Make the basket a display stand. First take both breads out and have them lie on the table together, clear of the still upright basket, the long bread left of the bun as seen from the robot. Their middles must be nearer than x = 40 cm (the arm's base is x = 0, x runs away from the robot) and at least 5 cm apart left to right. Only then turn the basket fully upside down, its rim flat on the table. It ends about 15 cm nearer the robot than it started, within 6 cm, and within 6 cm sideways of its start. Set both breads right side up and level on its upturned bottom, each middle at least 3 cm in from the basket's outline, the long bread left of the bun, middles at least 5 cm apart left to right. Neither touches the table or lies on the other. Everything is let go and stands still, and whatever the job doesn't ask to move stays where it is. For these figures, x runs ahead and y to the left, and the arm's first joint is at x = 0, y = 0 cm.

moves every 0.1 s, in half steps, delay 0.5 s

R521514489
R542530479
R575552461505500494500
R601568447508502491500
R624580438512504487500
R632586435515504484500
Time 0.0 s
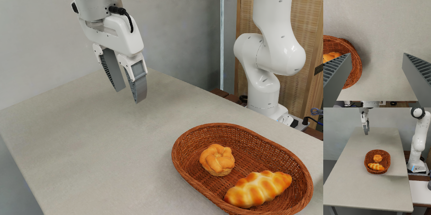C534 R469589394509599505437502578087e561525456

R634588436516504482500
R631588439516506482500
R620586445515506484500
R609584451514506485500
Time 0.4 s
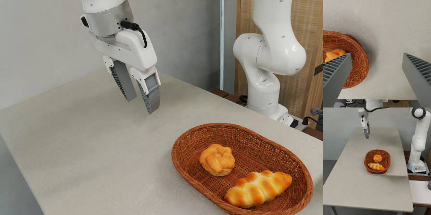C534 R480597388514599510437501577087e562525455

R588576462507506490500
R571572471503506494500
R549560486500506497500
R537550496497506500500
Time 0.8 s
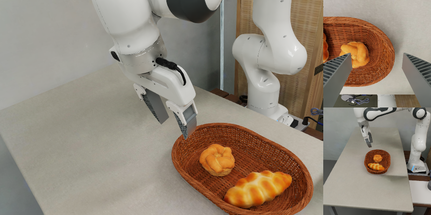C534 R502611377523595520436500577087e563525451

R523530499497506500500
R516516501499506501500
R511502500497506503500
R510498498497506503500
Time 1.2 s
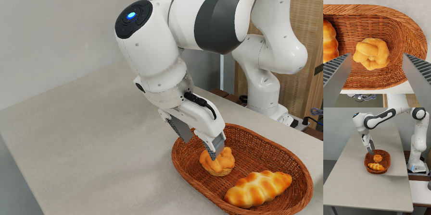C534 R512622373527594523436499577087e562526449

R508496497497504503500
R510496498
R510496498
R507498501
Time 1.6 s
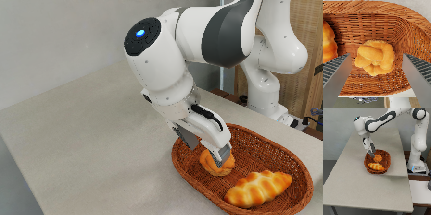C534 R513625373528593523437499578087e562526448

R504498501
hold
hold
hold
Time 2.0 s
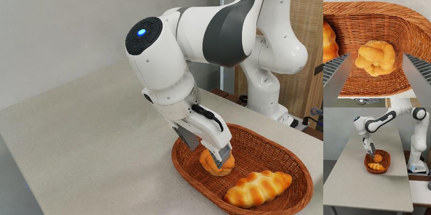C534 R514625373527594522438499578087e563526449

hold
hold
R504522504
R509542508
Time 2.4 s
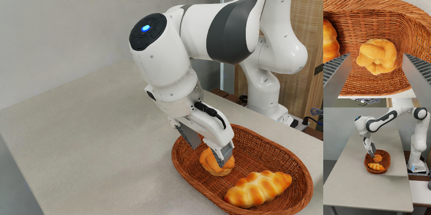C534 R514625373526594521438499579087e564525450

R515554511
R517558514
R515548511
R513538509
R509520505
R504508501
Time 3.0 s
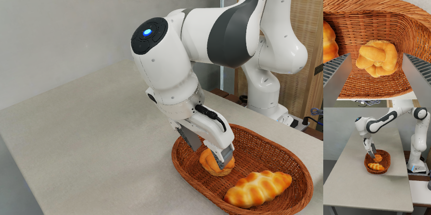C534 R515629374527594521439500579087e564525450

hold
hold
hold
hold
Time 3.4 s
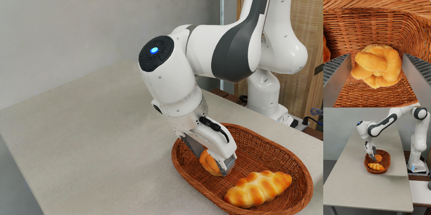C534 R517636375527594522439499579087e564525450

hold
R503498500499500499483
R501500501499500499483
R501500501500500500490
R500502503
hold
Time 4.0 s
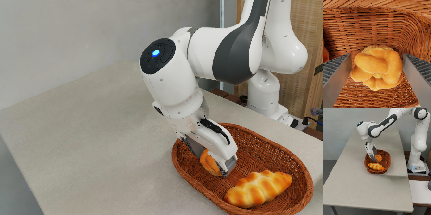C534 R517636375527594522439499579087e564525450

hold
hold
hold
R499480501
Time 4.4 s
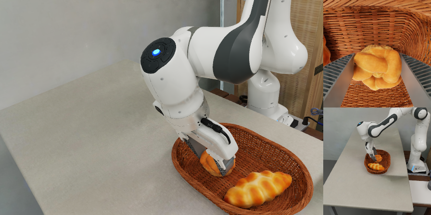C534 R517636375527594521439500579072e565525450

R499460501
R497426503
R499394504
R483374527
R466366551
R442398591
R422434622
R410468640
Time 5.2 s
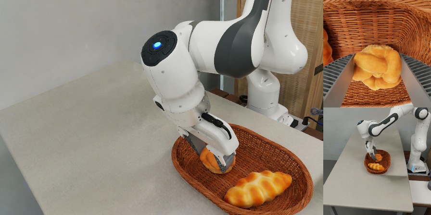C534 R518628375526594521438500579072e567524453

R410490649504496496500
R416500652504496496500
R419502651506496497500
R422498651504496498500
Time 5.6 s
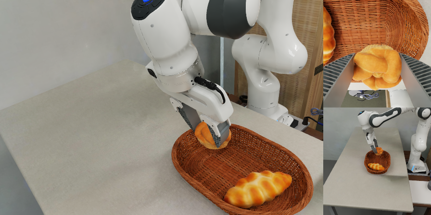C534 R511613386526595519440500580072e570523458

R422496651504496498500
R422494651
R420494650
R420504647504496498500
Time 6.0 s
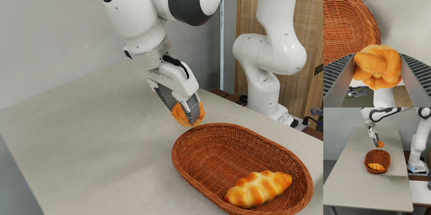C534 R497613407527594519440501580072e571523463

R419514643503496500500
R428548616503494500500
R438582590503494500500
R459604555507494498500
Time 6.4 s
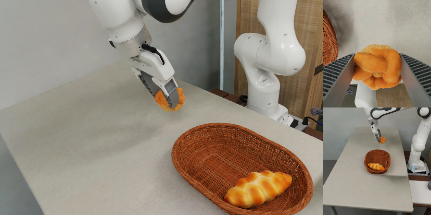C534 R487613426527594519440501580072e571523466

R473612532507494498500
R482600519507494498500
R486584515506496500500
R485560516506496500500
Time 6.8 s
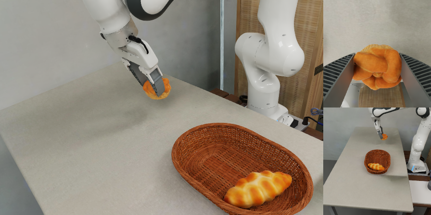C534 R477619445527595518440502580072e568523467

R485544516
R484524518
R484512518
R484504518
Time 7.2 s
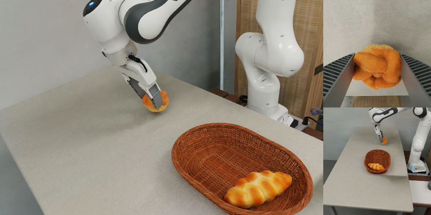C534 R476632446527594519440502580072e565523465

R484502518
R485504516
R488504510
R490502505
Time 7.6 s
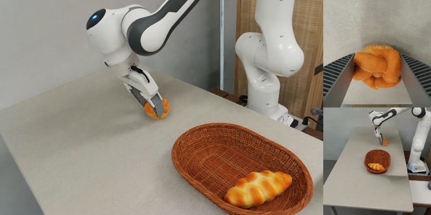C534 R476638446527594519439502579072e563524464

R492500500
R493498499
R496498499
hold
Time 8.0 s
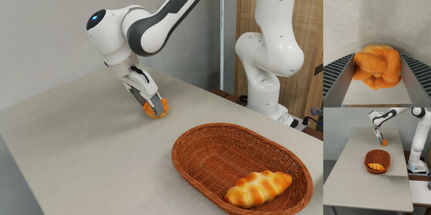C534 R475638448527594521439500579072e562524464

hold
R503498500
R506498500
R506498500
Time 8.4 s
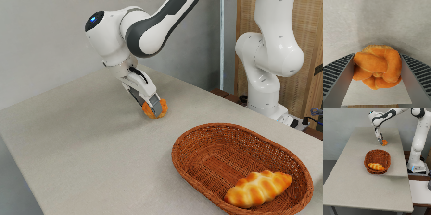C534 R474638448527594521438499579072e562524464

R506500500499500499515
R506502500499500499515
R504508498499500499509
R501516496
R498520493
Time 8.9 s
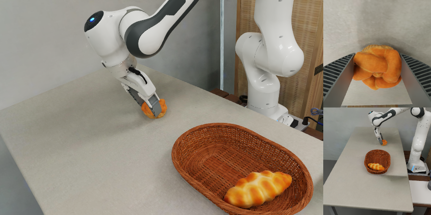C534 R474638448527594521438499579075e561524464

R494522489
R484516482
R475508477
R466480469
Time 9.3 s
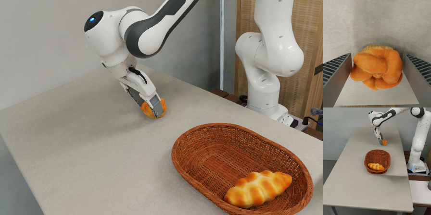C534 R474638449527594522438500579086e561524463

R462454462
R466430457
R473414456
R489400457
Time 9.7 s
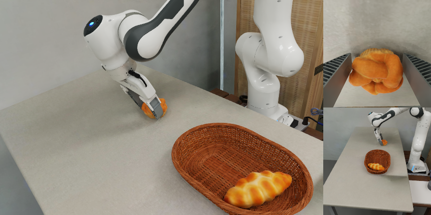C534 R472640448527594522438499578086e559525462

R504392457
R539404429497504500500
R570416401494508503500
R599444373492512509500
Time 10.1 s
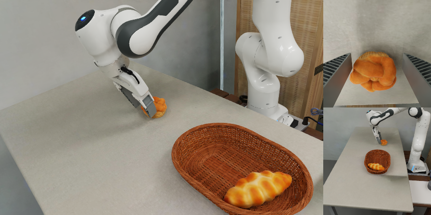C534 R467633446526594522438498578086e557525461

R615466362492516512500
R627486361491520516500
R633500367491522516500
R630506370488524519500
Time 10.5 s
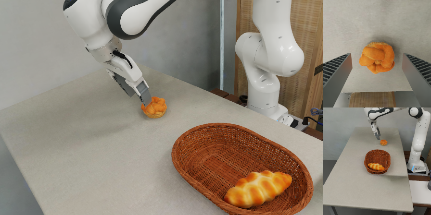C534 R468619440526594522438499578086e560525461

R627508370487526520500
R626508371485528522500
R624508373487528523500
R624506375485528522500
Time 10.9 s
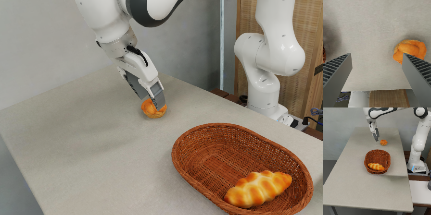C534 R485614416522596517443498582086e570523464

R624506375485526522500
R623506377487526520500
R620508377486526517500
R619508378489524515500
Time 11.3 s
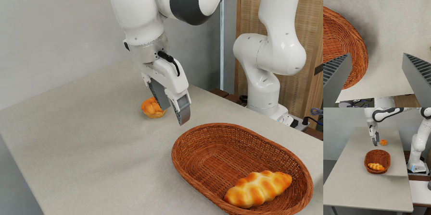C534 R499614398515598511450498587086e578522467

R616508379489522512500
R606514386492516509500
R598522392493512504500
R576540410496510499500
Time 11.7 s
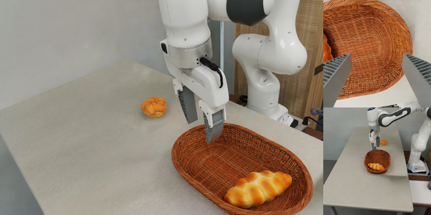C534 R517614376504600505459498591086e585523468

R557554424497510497500
R535560448497510494500
R521558465498508496500
R515538478497508497500
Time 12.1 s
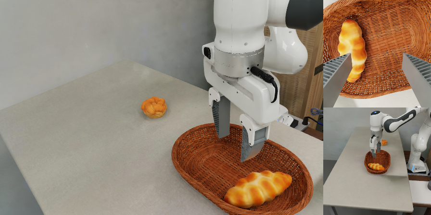C534 R531615362499600502463498593086e586523467

R514522488499508499500
R514510494497508500500
R515504495497508500500
R514502494497508500500
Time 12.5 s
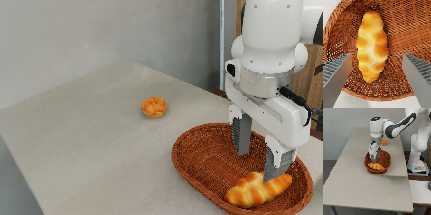C534 R537622354500600501464499593086e584523462

R515502495497506500500
R514504497
R511504500
R506504503
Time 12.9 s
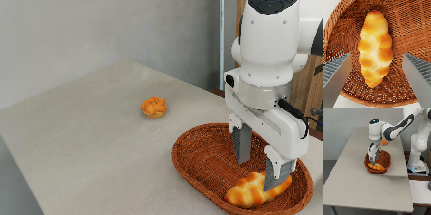C534 R537625353501600501464499593086e582523460

R503502506
R500498506
R499496504
R497496503
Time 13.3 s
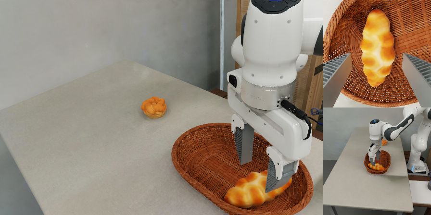C534 R538625352500600501466500594086e582523460

hold
hold
hold
hold
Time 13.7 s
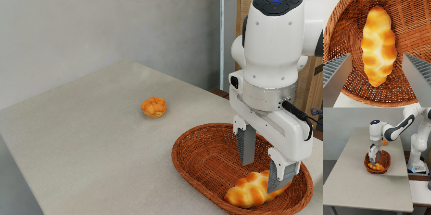C534 R539625352501600500467500594086e582523461

hold
R496518502500502500500
R496536502
R496552502
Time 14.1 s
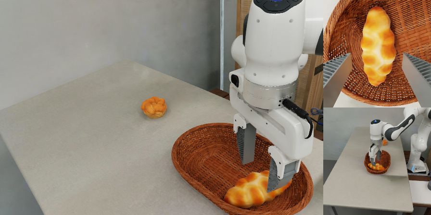C534 R539625353500600500467500594086e583523461

R497562500
R497560497
R500554494
R501544493
R500534492
R500522492
R500514492
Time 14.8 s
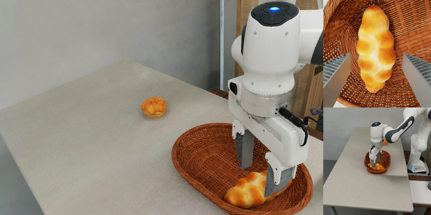C534 R538633354500600499468501595086e582523460

R501508493
R501506493
R501506493
R500504494
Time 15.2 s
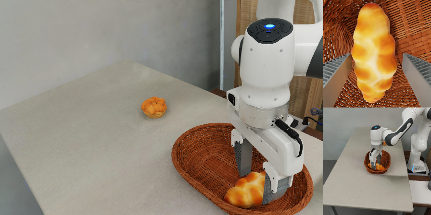C534 R538637354501600499468501595086e581523459

R496502496
R494500497
R494498497
R496496496
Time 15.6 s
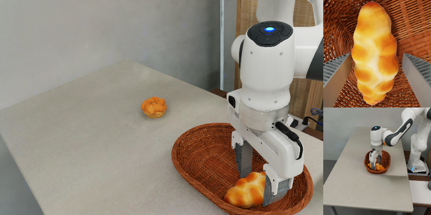C534 R539638353501600499468501595086e580523458

R497496497
hold
hold
hold
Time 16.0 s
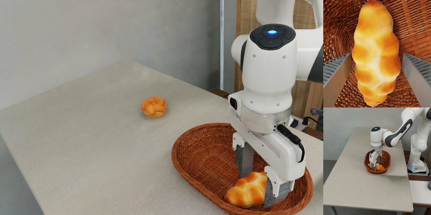C534 R539639353500600500468500595086e580523458

R501500501500500500495
R501500501500500500495
R501502501500500500491
R500502503500500500491
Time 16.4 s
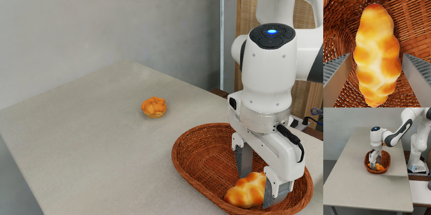C534 R538638353500600500468500595086e580523458

R500502503500500500491
R500502503500500500491
R500502503500500500491
R500502503500500500491
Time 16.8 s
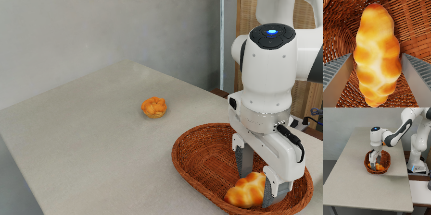C534 R538638353500600500468500595077e580523458

R501502501500500500491
R501502501500500500491
R501502501500500500495
R501480501500500500495
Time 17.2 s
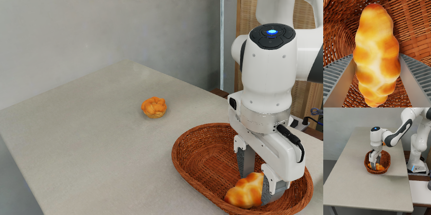C534 R538638353500600500468500595066e580523458

R501460501500500500495
R500424503500500500506
R500392506
R485368530
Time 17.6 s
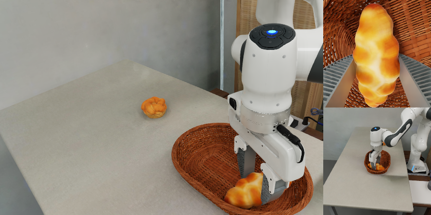C534 R538639353500600500468500595065e580523458

R471360555500496500500
R451392594499490499500
R436428621497484497500
R428462638498480496500
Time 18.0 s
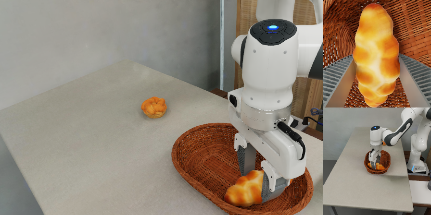C534 R538631353500600501468499595065e582523460

R430486648497476494500
R432496650496474496500
R434498649497472497500
R433496651497472500500
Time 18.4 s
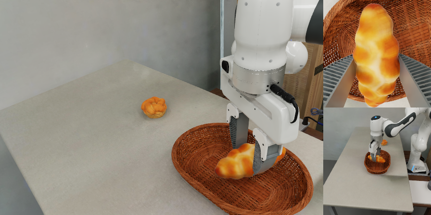C534 R531616362498600502467498594065e586523466

R434496649497470500500
R436496648496470499500
R434496647496470499500
R436504642496472499500
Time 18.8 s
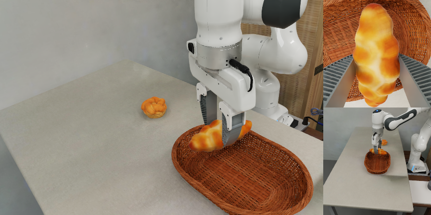C534 R516615386500600502458498591065e592524476

R436514640496474499500
R452548611496478499500
R463580583496482499500
R480600545496486502500
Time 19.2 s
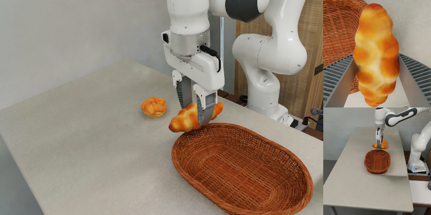C534 R504615407500600502448498585065e596526482

R491608519496488502500
R497596503496490502500
R499584499496492502500
R496562499496492502500
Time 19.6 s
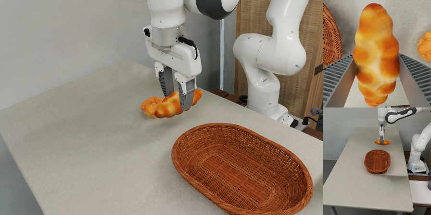C534 R496620424501600502443499582065e596526484

R494546500496492502500
R492526500496494502500
R492512500496494502500
R492504500496494502500
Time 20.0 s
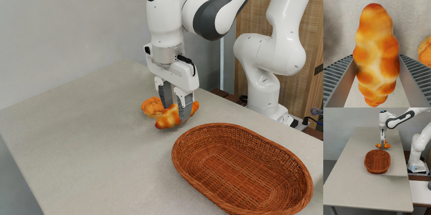C534 R496635426501600502441499581065e595526483

R492504500496494502500
R492504500496494502500
R492502500496494502500
R494504500496494502500
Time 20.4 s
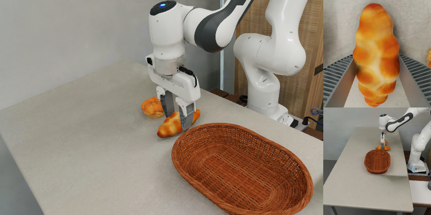C534 R496640426501600502441499581065e592525482

R497504500
hold
R503502497
R503500497
R503500497
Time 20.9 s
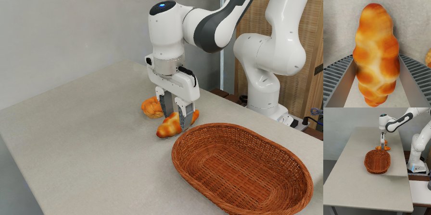C534 R495640426501600501439500580065e592525482

R503500497
R503500497
R503498497
R503498497
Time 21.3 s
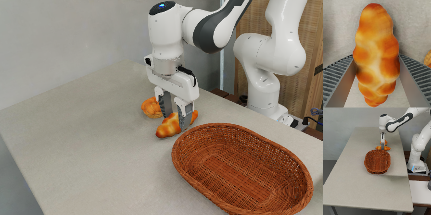C534 R495641427500600500438500579065e592525482

R503498497
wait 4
R501498501500502500522
R501498501500502500522
R501498501500502500513
hold
hold
hold
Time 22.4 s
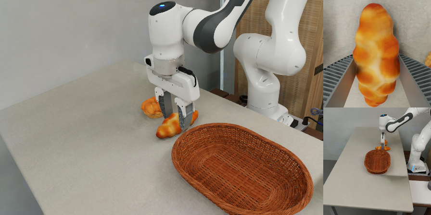C534 R495641426500600500438500578074e592525482

hold
R501492501
R501484501
R501454501
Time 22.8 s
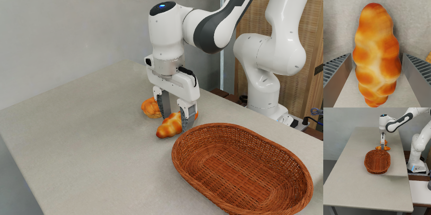C534 R495640426500600500438500579086e593525483

R501424501
R504396493501498499500
R507380484500496500500
R525390455500476500500
R544404426501456499500
R556438407501440499500
R560464400503432497500
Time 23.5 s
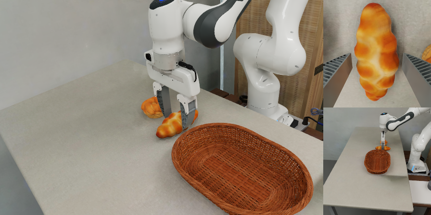C534 R495631427500600499438500579086e596527485

R558486406503428497500
R554494413503426494500
R548496416503426494500
R545498416503426494500
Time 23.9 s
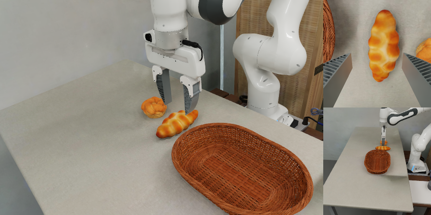C534 R501618418498600499425499566086e598528489

R544498418503426494500
R545498416503426494500
R550498420501426496500
R554498422501426496500
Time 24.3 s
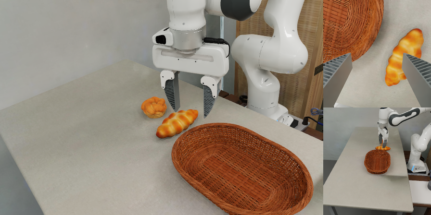C534 R509617407498600499408498540086e596528491

R564498428501424496500
R571498435503424497500
R583498446503426497500
R593498456501426496500
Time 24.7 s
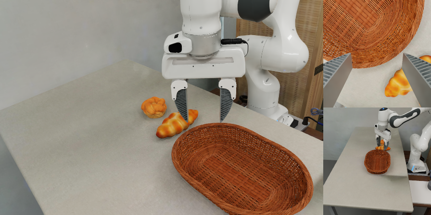C534 R517617396499600500400499502086e592527491

R602500472501432496500
R610502485500436497500
R603512495500452497500
R595522501500464497500
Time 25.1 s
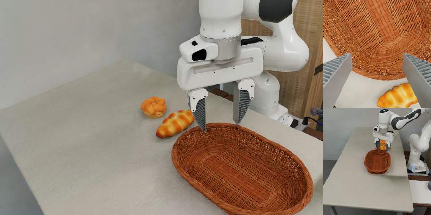C534 R528617388498600500406499466086e589527492

R568532503500478497500
R544538503500486497500
R523530499497492497500
R512520492497494497500
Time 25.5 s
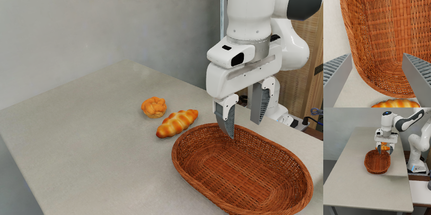C534 R543618385499600500418499442086e588528495

R508508488497494497500
R507502487496494499500
R507500487496494499500
R507500487496494499500
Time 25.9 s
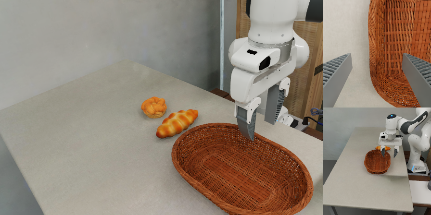C534 R549622387499600502422500438086e588529498

R505502491497494497500
R503502494
R497502497
R496502499
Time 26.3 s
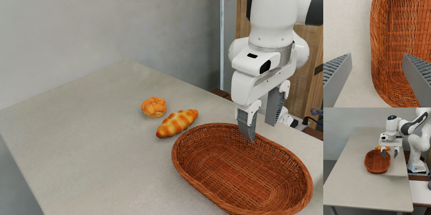C534 R549623387499600501422500437086e588529498

R494502500
hold
hold
hold
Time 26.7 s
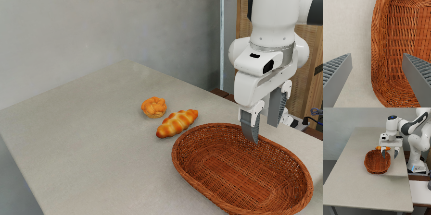C534 R550623386500600500424500435086e589529498

hold
hold
R501518499500502500495
R501536499500502500495
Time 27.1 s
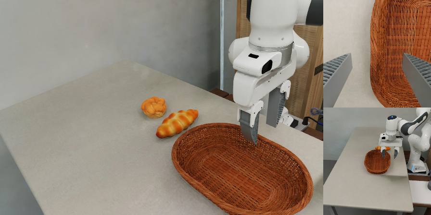C534 R550623386500600500424500435086e589529498

R503552500501502501491
R504560501501502501491
R504556501501502501491
R503548500500504500491
R503536500500504500491
R501528499500504500491
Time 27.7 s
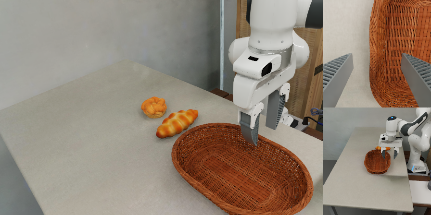C534 R550626386500600499424500435079e589529497

R501516499500504500491
R501508499500504500491
R501502499500504500491
R501500499500504500491
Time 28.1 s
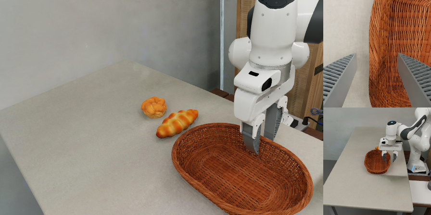C534 R550635386500600500424500435064e588528495

R503498500500504500491
R501498501500502500491
R500498500501502501494
hold
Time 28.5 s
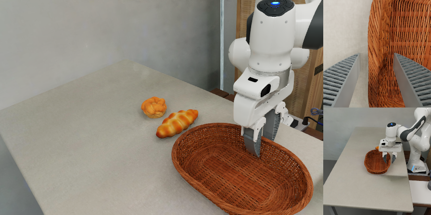C534 R550637386500600500424500435050e588528494

hold
hold
R500498500501500501460
R500498500500500500460
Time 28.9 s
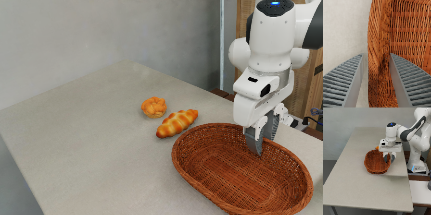C534 R550637386501600500423500436040e588528494

R500498500500500500476
R502502504501498501480
R502508507503498500480
R503510508503498500481
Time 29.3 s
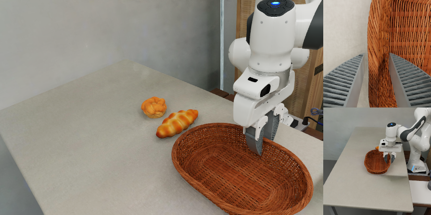C534 R550636385500600500423500437023e588528494

R503510508
R503510508
R503510508
R503510508
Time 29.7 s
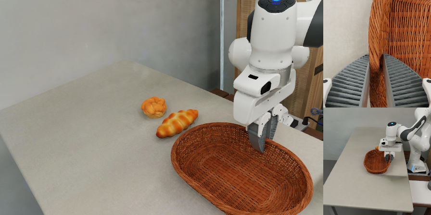C534 R550635385500600498422499437020e588528495

R503510508
R503510508
R503510508
R503510508
R503496508
R503482508
R503458508506498497490
R503432508508498494490
R503402508516498482490
R503382506523498472490
R501370501528500461483
R505370494534500452485
R508378488536500446487
R506384479538498445488
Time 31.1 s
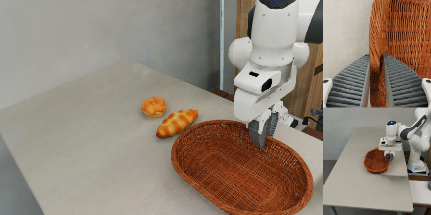C534 R550628386502600503422504437016e587527493

R500388470536498446488
R499392469535498448490
R496400469532498448490
R495406470531500449490
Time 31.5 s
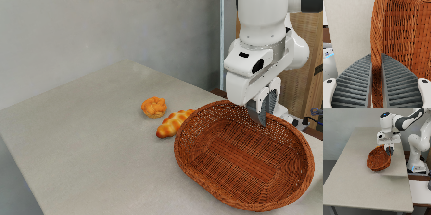C534 R552613390518597518424525440012e583525486

R492410471531500449490
R492414473531502449490
R492416473528502449490
R491416475528502449490
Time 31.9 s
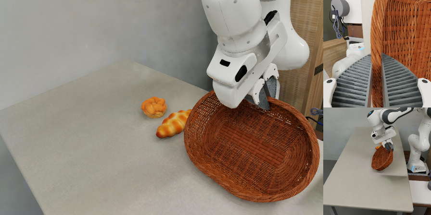C534 R554601391541583537434555449012e574523467

R489420476528502449490
R488424478528502449490
R488436481528502449490
R488448481527502451490
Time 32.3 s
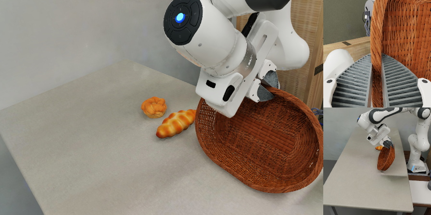C534 R555593391559562551449578464012e566526449

R488460483528504452490
R488470483527504454490
R488478486525504458490
R488486486524504462490
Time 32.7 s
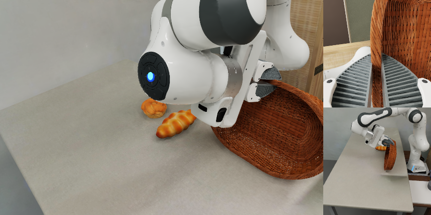C534 R556585390572535560470594481012e558532435

R488490489520504467490
R490494488517504470490
R491498489513504474490
R493500490512504478490
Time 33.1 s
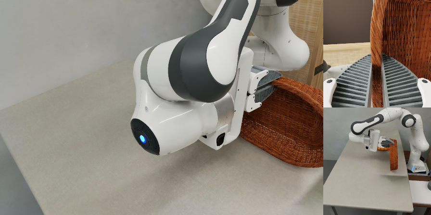C534 R556584390578507563493600497012e552539425

R494500492507504484490
R496500493501504490490
R497500494496504496490
R498498496493504499490
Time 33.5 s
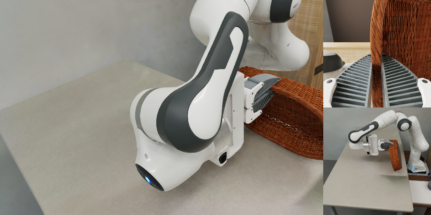C534 R556586389577486562510599511012e547545419

R500498494492504500490
R498498496492504500490
R498498496492504500490
R498498496492504500490
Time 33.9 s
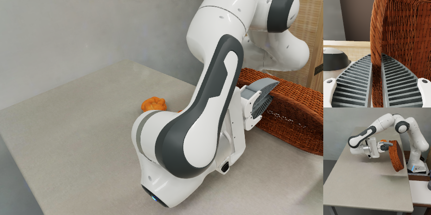C534 R555587389576479561515598515012e546548416

R498498496493504502490
R498498496493504502490
R498498496493504502490
R500496494493504502490
R501496496494504500490
R501496496
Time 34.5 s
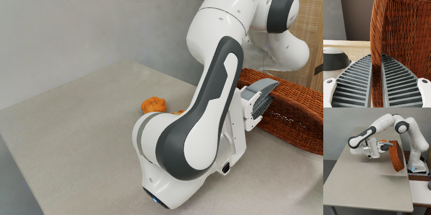C534 R555587389576479561515598515012e545548416

R501496499
hold
hold
hold
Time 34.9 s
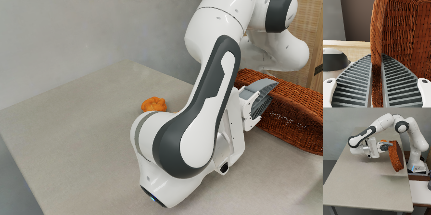C534 R555587389577480560515598513012e545548417

hold
R488506492492498512540
R478516482482498525540
R468528476474498536540
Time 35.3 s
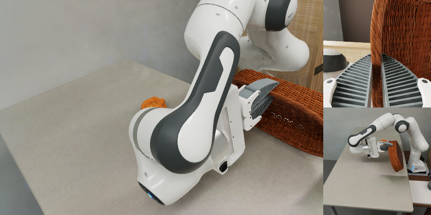C534 R555587388578481560515598511012e545548417

R458536477470498543540
R454548479468496546532
R450556478468496546517
R450570478469496545500
R450580478472496542500
R457590485476496538500
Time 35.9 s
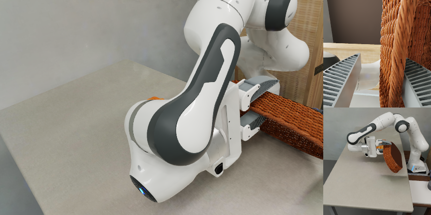C534 R553591384580498560503600501070e545547418

R466594493480496533500
R477598504485496527500
R489600512489496523500
R499588521495494514500
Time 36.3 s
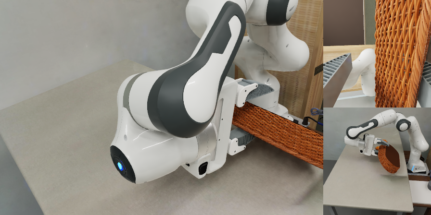C534 R546602378577529557478596481086e547545420

R505578527500494508500
R505550530502494504500
R504528528503494503500
R501512525503496503500
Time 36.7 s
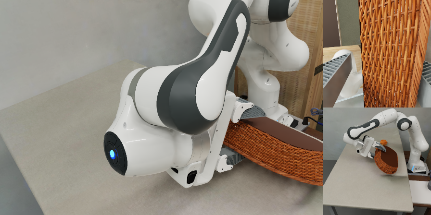C534 R541615375573544553465590472086e548544421

R498506523504496504500
R498504523504496504500
R498504523504496504500
R501502520
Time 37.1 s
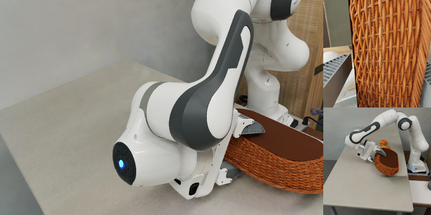C534 R542624375571546552464589471086e548543421

R502502513
R502500507
hold
hold
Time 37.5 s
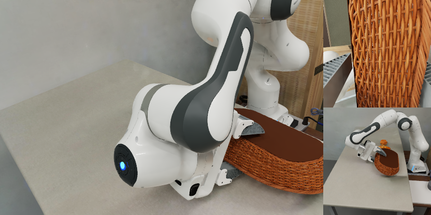C534 R542624376571547553463589471086e548543421

hold
hold
hold
hold
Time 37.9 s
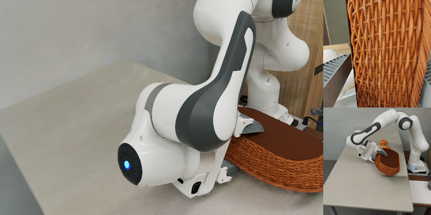C534 R542624378570547555463588472086e549542422

hold
hold
R490502490
R481504482
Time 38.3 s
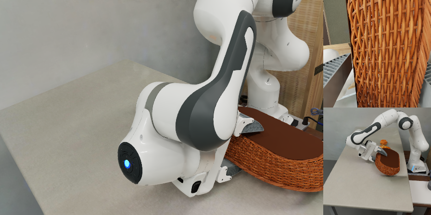C534 R542624378570547554463588472086e549542422

R465506470
R450508459
R442510451
R436510448
R437514453503498494500
R440516455504498493500
R446518458504498493500
R448520459504500493500
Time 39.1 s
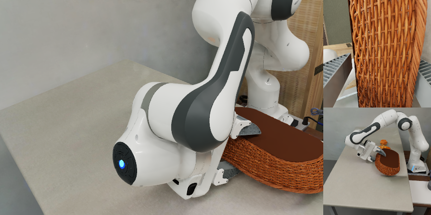C534 R537625374569549553461587470086e547546419

R450516459503500494500
R453510459503500494500
R458502460501500493500
R459496462501500493500
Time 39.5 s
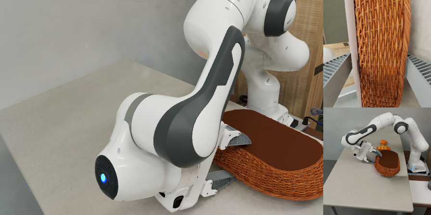C534 R530628369568549554461587470086e542553414

R471496470501502493500
R481500477503502494500
R491502483503504494500
R498500487503504494500
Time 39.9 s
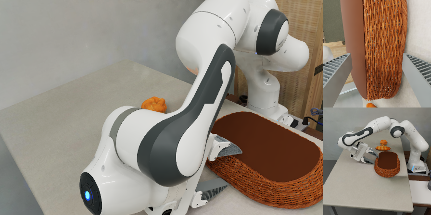C534 R524630365568549555461587470086e538562410

R501498490504504493500
R503496491504506493500
R498500490503506494500
R497502492
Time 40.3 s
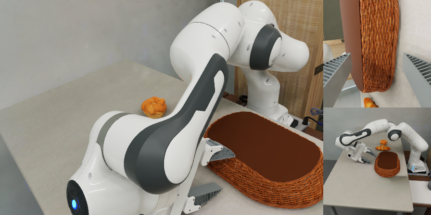C534 R521630363567549555461587469086e535567408

R496498493
R500496494
R503494494
R504496498
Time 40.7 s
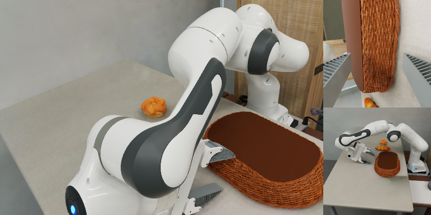C534 R521630362570546555464589471086e533570407

R503498500
hold
R503500503
R503500503
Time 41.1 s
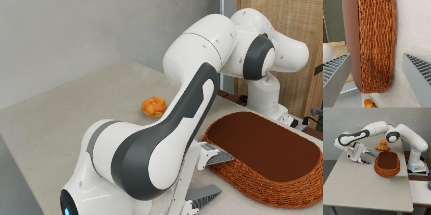C534 R520630362570546554464589471086e532572407

R503500503
R502500504
R502500504
R502500504
R500500506
R509500511
R518496516
R532494524
R543492530
R552492541
R560492550
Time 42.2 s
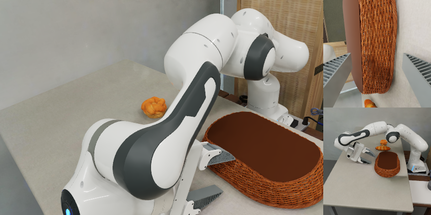C534 R521629362570546555464589472086e533571407

R557496556
R554498559494496503500
R546502554494496503500
R540504551494496503500
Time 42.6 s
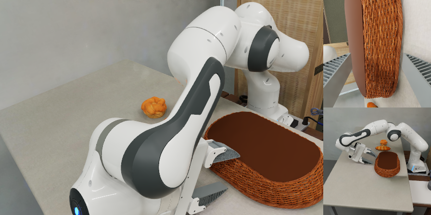C534 R527629364571545555464589473086e536563410

R531506543494496503500
R524506536493496502500
R514508526493494502500
R505508518493494502500
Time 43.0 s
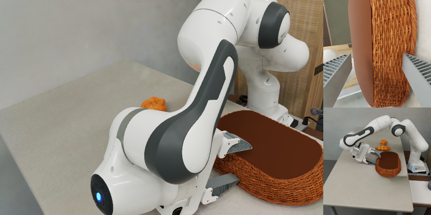C534 R535627370571545554463590475086e542553414

R499508513493494502500
R495508509492494503500
R492508506492494503500
R492506506493494504500
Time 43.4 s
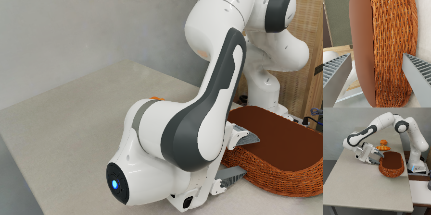C534 R539627374572544554464590475086e545548417

R493504504494494503500
R496502502
hold
hold
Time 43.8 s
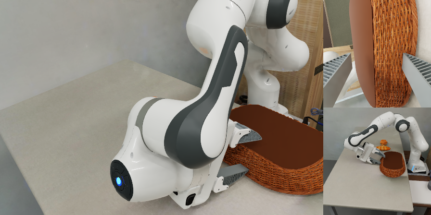C534 R540628375571545554464589474086e546547418

hold
hold
hold
R490494490
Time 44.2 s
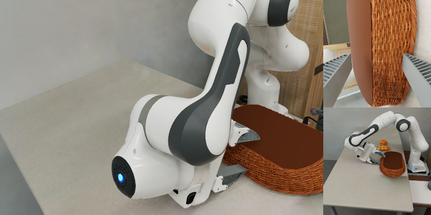C534 R539628375569547555463588471086e546546419

R480488484
R467470474
R456452465
R444434484504504501500
R434424504506508503500
R429438532509524517500
R427452552512540528500
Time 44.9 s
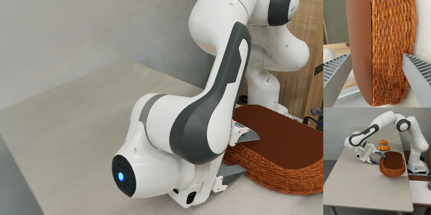C534 R538627374569548554463588470086e546546419

R439466563514550538500
R453476568513556542500
R468486566513558545500
R480492566513558545500
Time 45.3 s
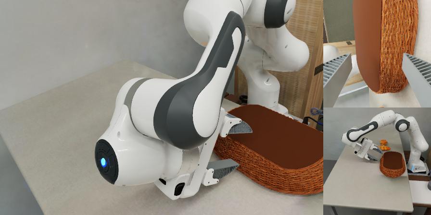C534 R531619374569550552459586470086e545545421

R485498563513558545500
R487500561513560545500
R486500558512560546500
R485500557512560546500
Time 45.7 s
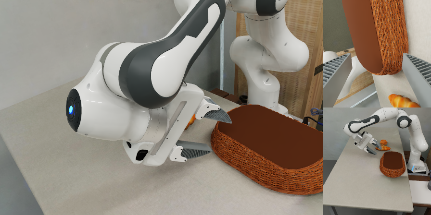C534 R519615383569562538438577487086e547538430

R484500556512562546500
R482498554512562546500
R479498557512562546500
R477498557510562548500
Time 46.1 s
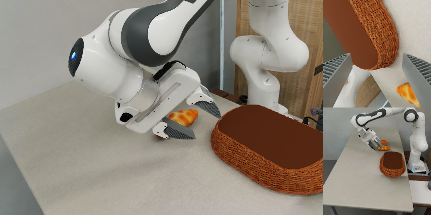C534 R513615392561575524421561510086e555529445

R474498560509562546500
R472498562509562546500
R470498568509562546500
R466498572510562548500
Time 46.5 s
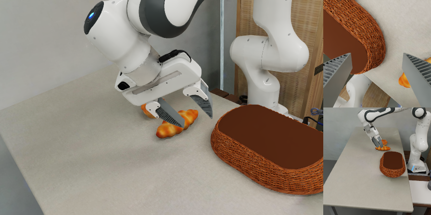C534 R508616402545589513415537538086e566524462

R462510576509556544500
R460520581508552538500
R467540570505538524500
R475554559503526514500
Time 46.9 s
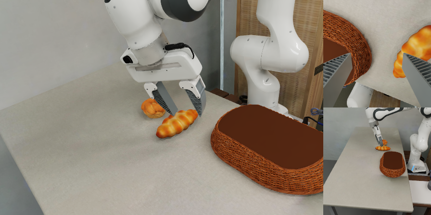C534 R503616410528596507421519558086e576523474

R486556536502516507500
R491550522502512504500
R492530512503510503500
R490510507501510501500
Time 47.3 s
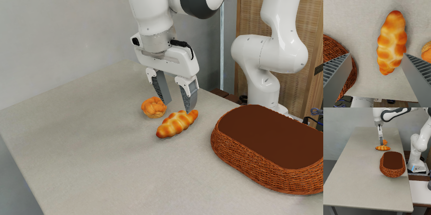C534 R497620422510599506434502575086e585525483

R489498506501512501500
R487492505501512501500
R487492505501512501500
R487492505501512501500
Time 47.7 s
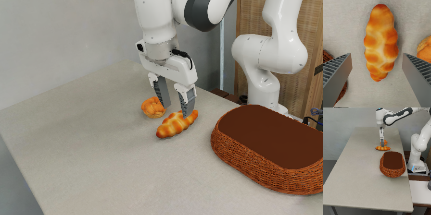C534 R497627425509599506435501576086e588525485

R487492505501508501500
R490492502501506501500
R492494500
R496496499
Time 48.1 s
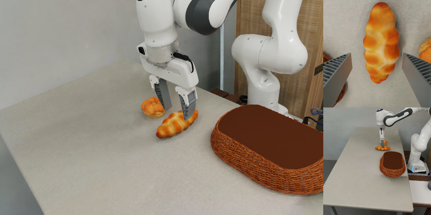C534 R496628425509599506436501577086e588525485

hold
hold
hold
hold
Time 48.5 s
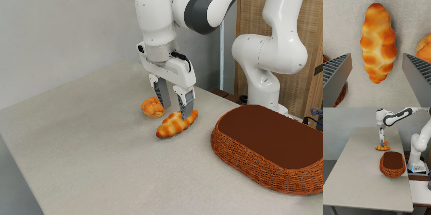C534 R495627426508600506439501579086e588525485

hold
hold
hold
hold
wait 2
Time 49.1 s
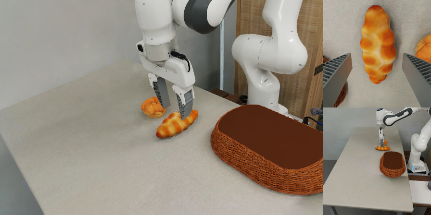C534 R495627426508600506439500579086e588525484

hold
R503516503500498500500
R503534503500494500500
R506550503
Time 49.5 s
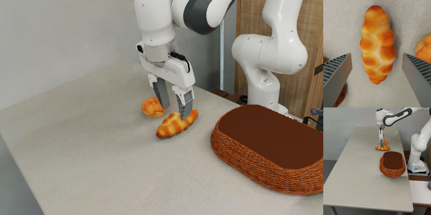C534 R495628426508599507439500579086e587525484

R506562503
R504564501
R504558501
R503548500
R501540499496496502500
R500528500494496503500
R499520499494496503500
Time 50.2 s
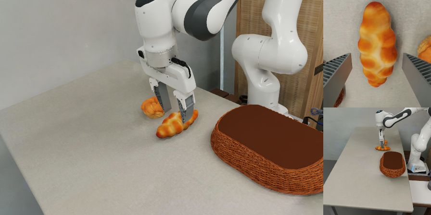C534 R496634427509599509439499579086e586524482

R499514499494498503500
R499510499494498503500
R499510499494496503500
R499510499494496503500
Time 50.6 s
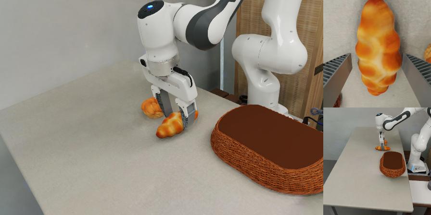C534 R496639427509599509438499579086e585524481

R500510500496496502500
R501506501
hold
hold
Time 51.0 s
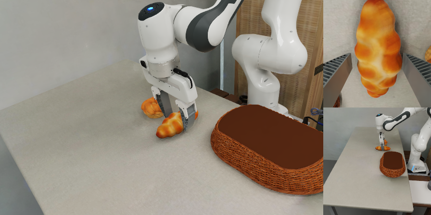C534 R496639427509599509438499579086e585524481

R501496499
R503496497
R503496497
R503498500
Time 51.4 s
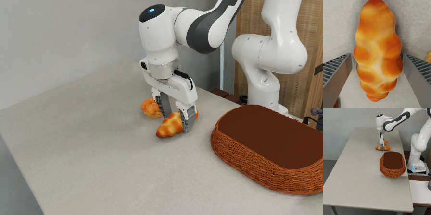C534 R496641427508599507438499578086e585524481

R503500500500500500495
R503502500500500500495
R501502499500500500491
R501502499500500500491
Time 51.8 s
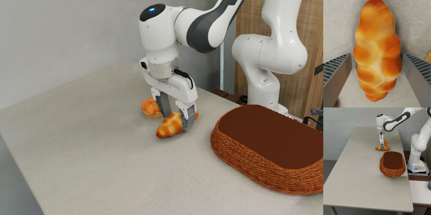C534 R496640427508599507437500578086e585524482

R500502497500500500491
R500502497500500500491
R499502499500502500491
R499502499500502500491
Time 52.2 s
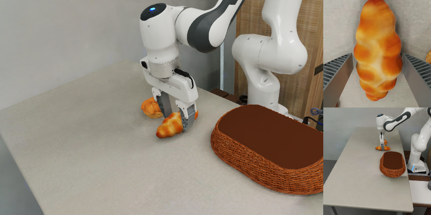C534 R496640427508599507437500578077e585524482

R499502499500502500491
R499502499500502500491
R499500499500502500495
R499480499500502500495
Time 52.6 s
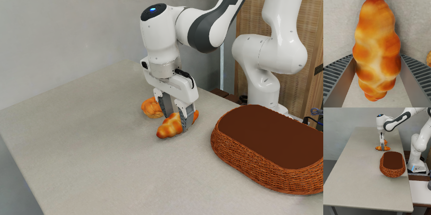C534 R496640427508599507437500578066e585524482

R500460500500502500495
R500424500500502500506
R503392500
R522366488
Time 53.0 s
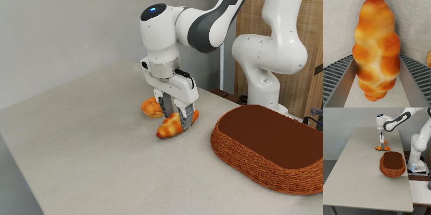C534 R496640427508599507437500578065e585524482

R543354474
R582382448
R613416425
R637454412
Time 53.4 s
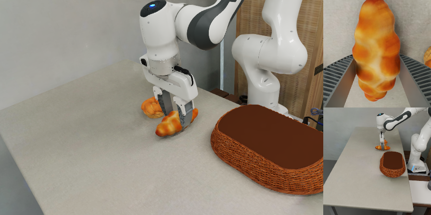C534 R496635427507600506437500578066e587525484

R645478409
R648492411501504496500
R650498416501504496500
R649498420501504496500
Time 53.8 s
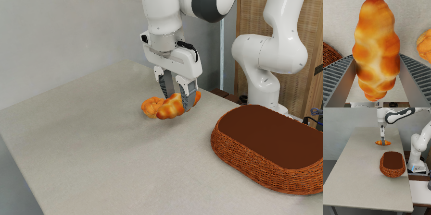C534 R503617421506600506437499577066e593527488

R649498420501504496500
R647498421503504497500
R647498421503504497500
R640498423504504496500
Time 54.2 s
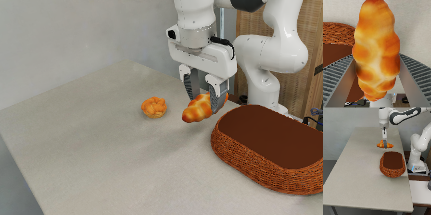C534 R522615407506600506436500577066e597529492

R630498425501504496500
R612506430501504496500
R597516432501504496500
R572532444503504494500
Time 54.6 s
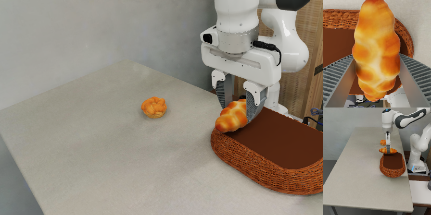C534 R543615394506600506436500577066e598530493

R554544454503504494500
R536544468503504494500
R526544478503504494500
R521530487503504494500
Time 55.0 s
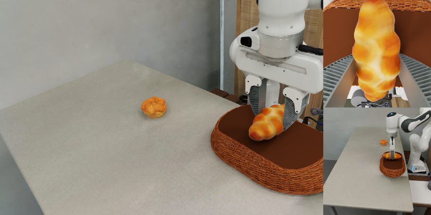C534 R560616385505600505436499577066e599529492

R519518491503504494500
R519508491501504496500
R519504491
R519502491
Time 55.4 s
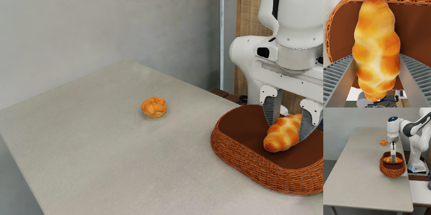C534 R565623380506600506436499577066e597528489

R519502491
R515502492
R510502495
R503500497
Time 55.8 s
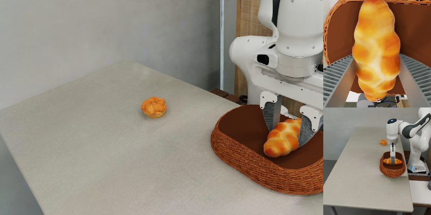C534 R565624380506600506437499577066e597528488

hold
R496500499
R496498499
R496498499
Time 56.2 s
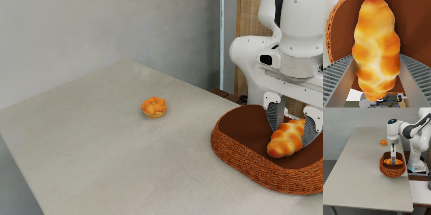C534 R567624380507600506438500578066e597528488

R496498499
hold
hold
hold
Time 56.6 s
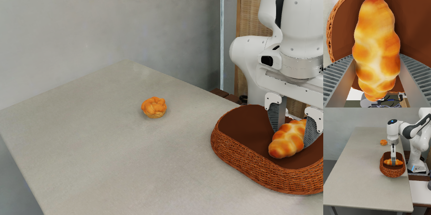C534 R567624379508599506438500579066e597527487

hold
hold
R500498503500498500522
R500498503500498500522
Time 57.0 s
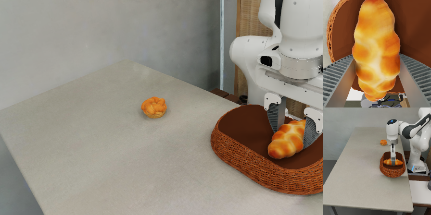C534 R567624379508599506438500579066e597527487

R500498503500498500512
hold
hold
hold
hold
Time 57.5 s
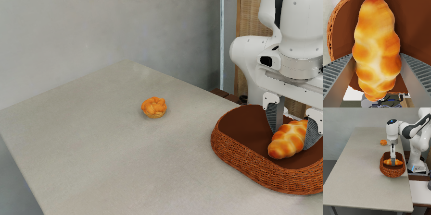C534 R567624379508599506438500579085e597527487

R500492503
R499484501
R496452499
R493424499
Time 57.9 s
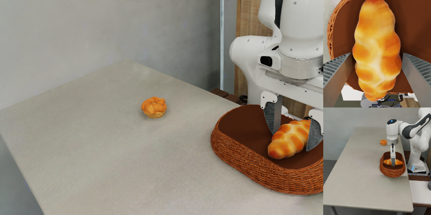C534 R567624379508599506438500578086e597527487

R471410511
R450408524
R413432550
R386458569501502499500
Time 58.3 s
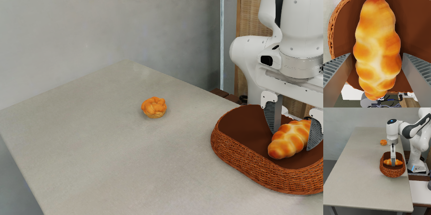C534 R567621379508599507437500578086e597527487

R367482584504502496500
R362496590507500493500
R362502590508500491500
R363504588508500491500
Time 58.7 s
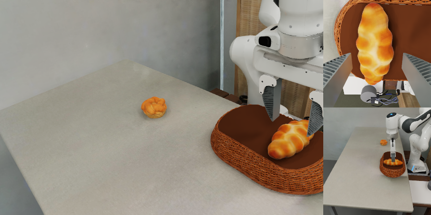C534 R563610381508599506437500578086e598528488

R364504584510500490500
R363504583510500490500
R361504581511500488500
R360504580511500488500
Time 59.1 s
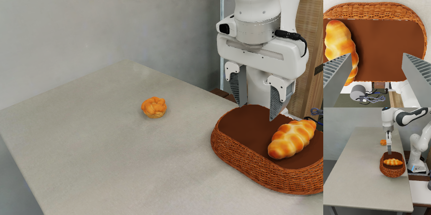C534 R542607393511599508438500579086e597528488

R358504579512500487500
R357504577512498487500
R354504577512498487500
R353504576512500487500
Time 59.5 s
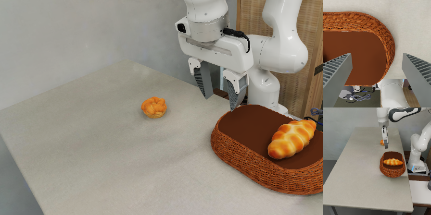C534 R522607407515598511439500579086e593526485

R351504577511500488500
R350504579512500490500
R354514580511498491500
R359526581510498493500
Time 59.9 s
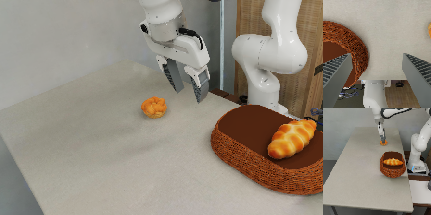C534 R502607420520597515439501579086e584524478

R394556573508498494500
R427582563507500496500
R462594544507498498500
R485594527
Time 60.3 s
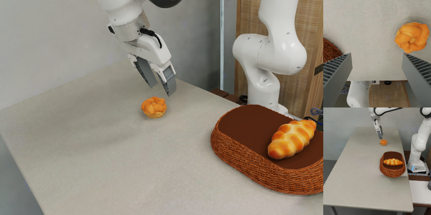C534 R482607433525595517439501579086e572523469

R501580517
R508568512
R506546511
R502528507
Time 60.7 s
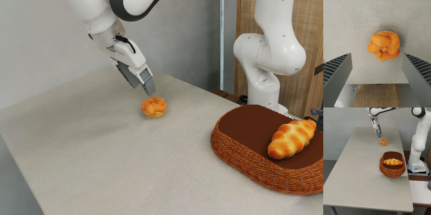C534 R470616444529594519439502580086e562524464

R499518507500500506500
R497512506500500506500
R497512506500500506500
R497512503500500506500
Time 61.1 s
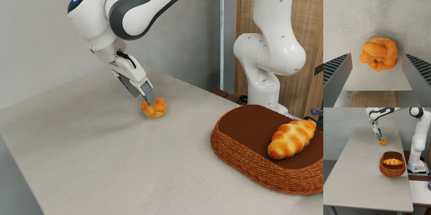C534 R471625445530593521439502579086e559525463

R500510503
R503506500
R504502498
R503498497
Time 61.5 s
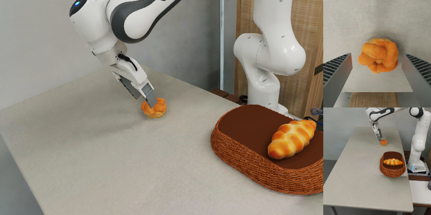C534 R470626446529593521439501579086e559525463

hold
hold
hold
hold
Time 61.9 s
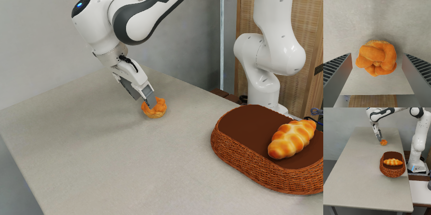C534 R470628447528594521438501579086e560524463

hold
hold
hold
R506522505
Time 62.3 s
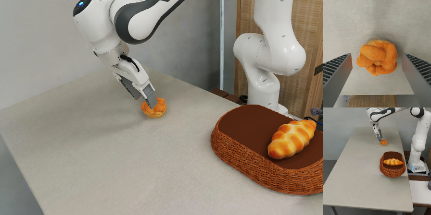C534 R470627446527594521438500579086e561524464

R512540511
R516554512
R517558514
R516548512
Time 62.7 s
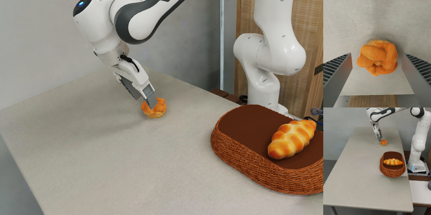C534 R471627446527594521439500579086e561524464

R512538511
R507522507
R502510504
hold
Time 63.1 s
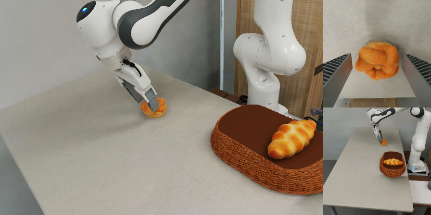C534 R472633447528594521439500579086e561524464

hold
R499500501499500501483
R499500501499500501483
R500500503499500501490
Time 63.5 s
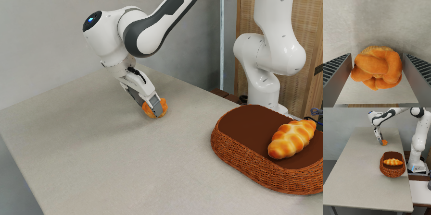C534 R474638448528594521439500579086e560524464

hold
hold
hold
hold
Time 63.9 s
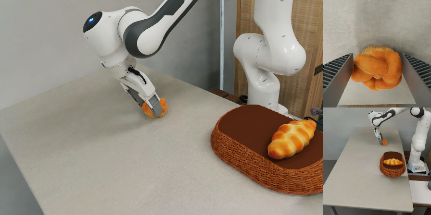C534 R474638448527594521439500579072e561524464

hold
hold
R499480499
R499460499
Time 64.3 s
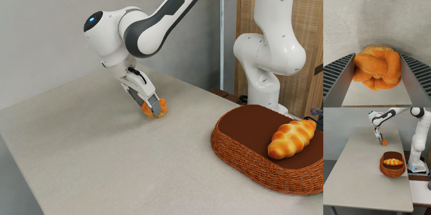C534 R474638449527594521439500579071e561524464

R500424497
R501392499
R522368485
R540356472
R576388445
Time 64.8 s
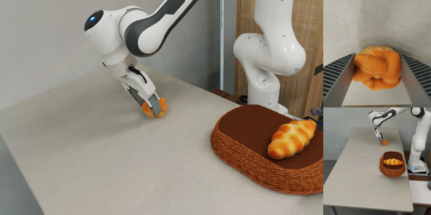C534 R474637449526594520439500579071e563524465

R603422424
R626460409
R642486400
R649498399
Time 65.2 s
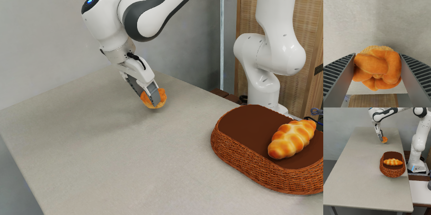C534 R477620447526594520438500579071e569523468

R652502401500502494500
R652500404497502494500
R652498404497502494500
R651496406497502494500
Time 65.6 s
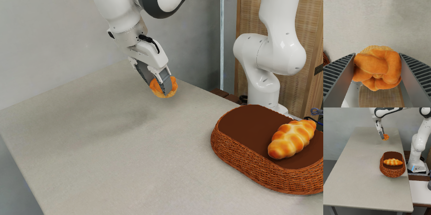C534 R490612437524594522438498578071e577523472

R652494407497504494500
R645494411498504493500
R639496416498502493500
R621506426498502493500
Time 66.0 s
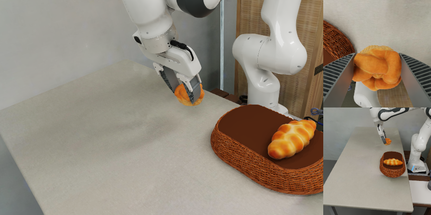C534 R512613420524594522437498578071e585523477

R605514434498502493500
R580530449498502493500
R559542457497502494500
R539542470496502493500
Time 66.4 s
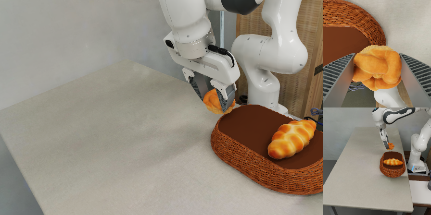C534 R530613408524595522438498578071e590524479

R529536478497504492500
R521522481497504492500
R519508480497502492500
R518500478497502492500
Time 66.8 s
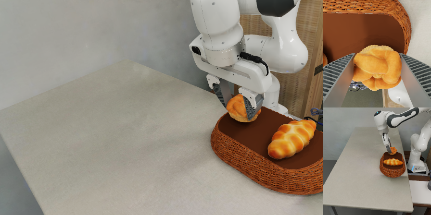C534 R541617402523594523437497578071e592525480

R518498478497502492500
R516498480497502492500
R516498480497502492500
R514498483498502493500
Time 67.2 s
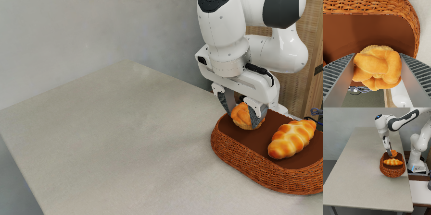C534 R543622401524595523438497578071e592525480

R508498486
R502498489
R500498492
R498498496
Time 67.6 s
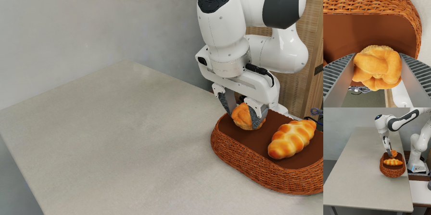C534 R544622401525594522438498579071e592525480

hold
hold
R499496501
R500496503
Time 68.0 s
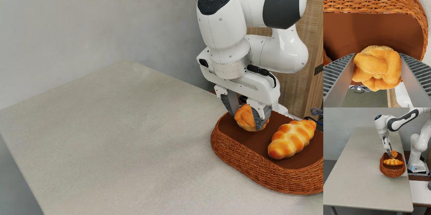C534 R545622399527594521439500579071e591524479

R500496503
R500496503
R502498504
R502498504
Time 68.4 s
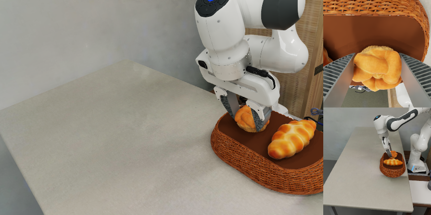C534 R545622398528594521439500579071e590524479

R502498504
R502498504
R502498504
R502498504
R502498504
R502498504
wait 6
R499504501500500500516
R499506501500500500516
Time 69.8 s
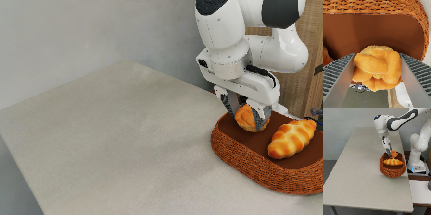C534 R545622399528594521439500579071e590524479

R497514500500500500509
R496520499
R491524495
R487526491
R478522482
R469518477
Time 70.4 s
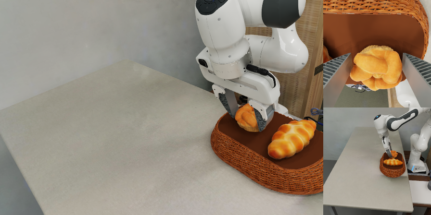C534 R545622399528594521439500579086e590524479

R461490472
R454462468
R451434465
R452416469
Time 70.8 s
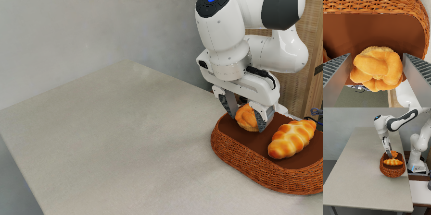C534 R545623399528594521439500579086e590524478

R448416468
R444420467
R442432465
R442440462
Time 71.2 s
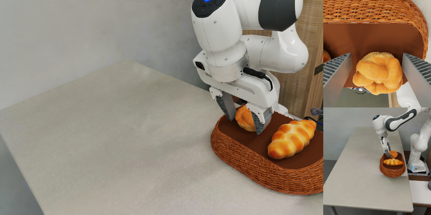C534 R542620395527594520439501579086e588524476

R446452466
R452460469
R462476479
R473490485
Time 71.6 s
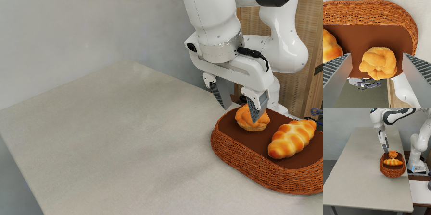C534 R537607392527595519439501579086e585523474

R478498491
R481502496
R483504498
R483504498
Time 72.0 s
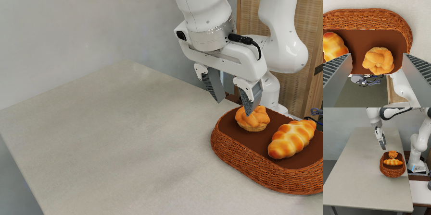C534 R532599388527594519439501579086e581523469

R484504496
R490502496
R494500497
hold
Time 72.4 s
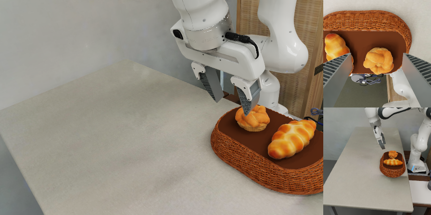C534 R531599387527594520439501579086e580522467

hold
hold
hold
hold
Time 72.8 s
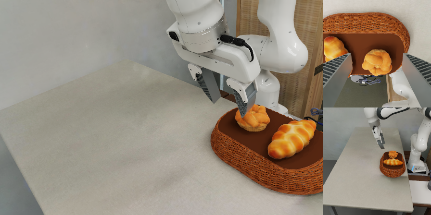C534 R529600387528594521440500580086e579522466

hold
hold
hold
hold
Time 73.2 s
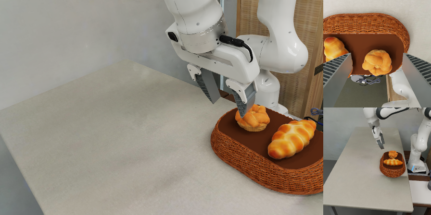C534 R529599386528594521439500579086e578522466

hold
hold
hold
hold
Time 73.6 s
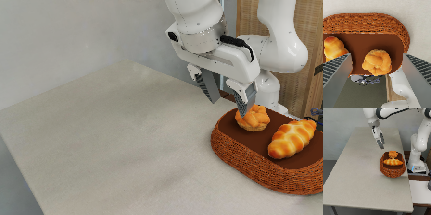C534 R529599386528594521439500579086e578522466

R501504501
R501504501
R501504501
R501504501
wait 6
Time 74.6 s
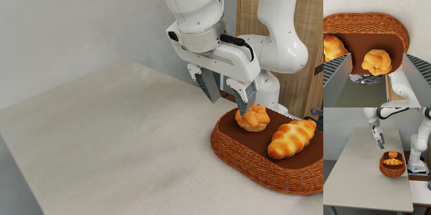C534 R530599387528594521439500579086e579522466

hold
hold
hold
hold
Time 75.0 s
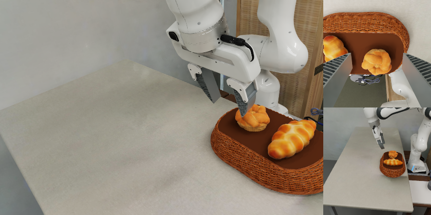C534 R530599387528594521439500579086e579522466

done
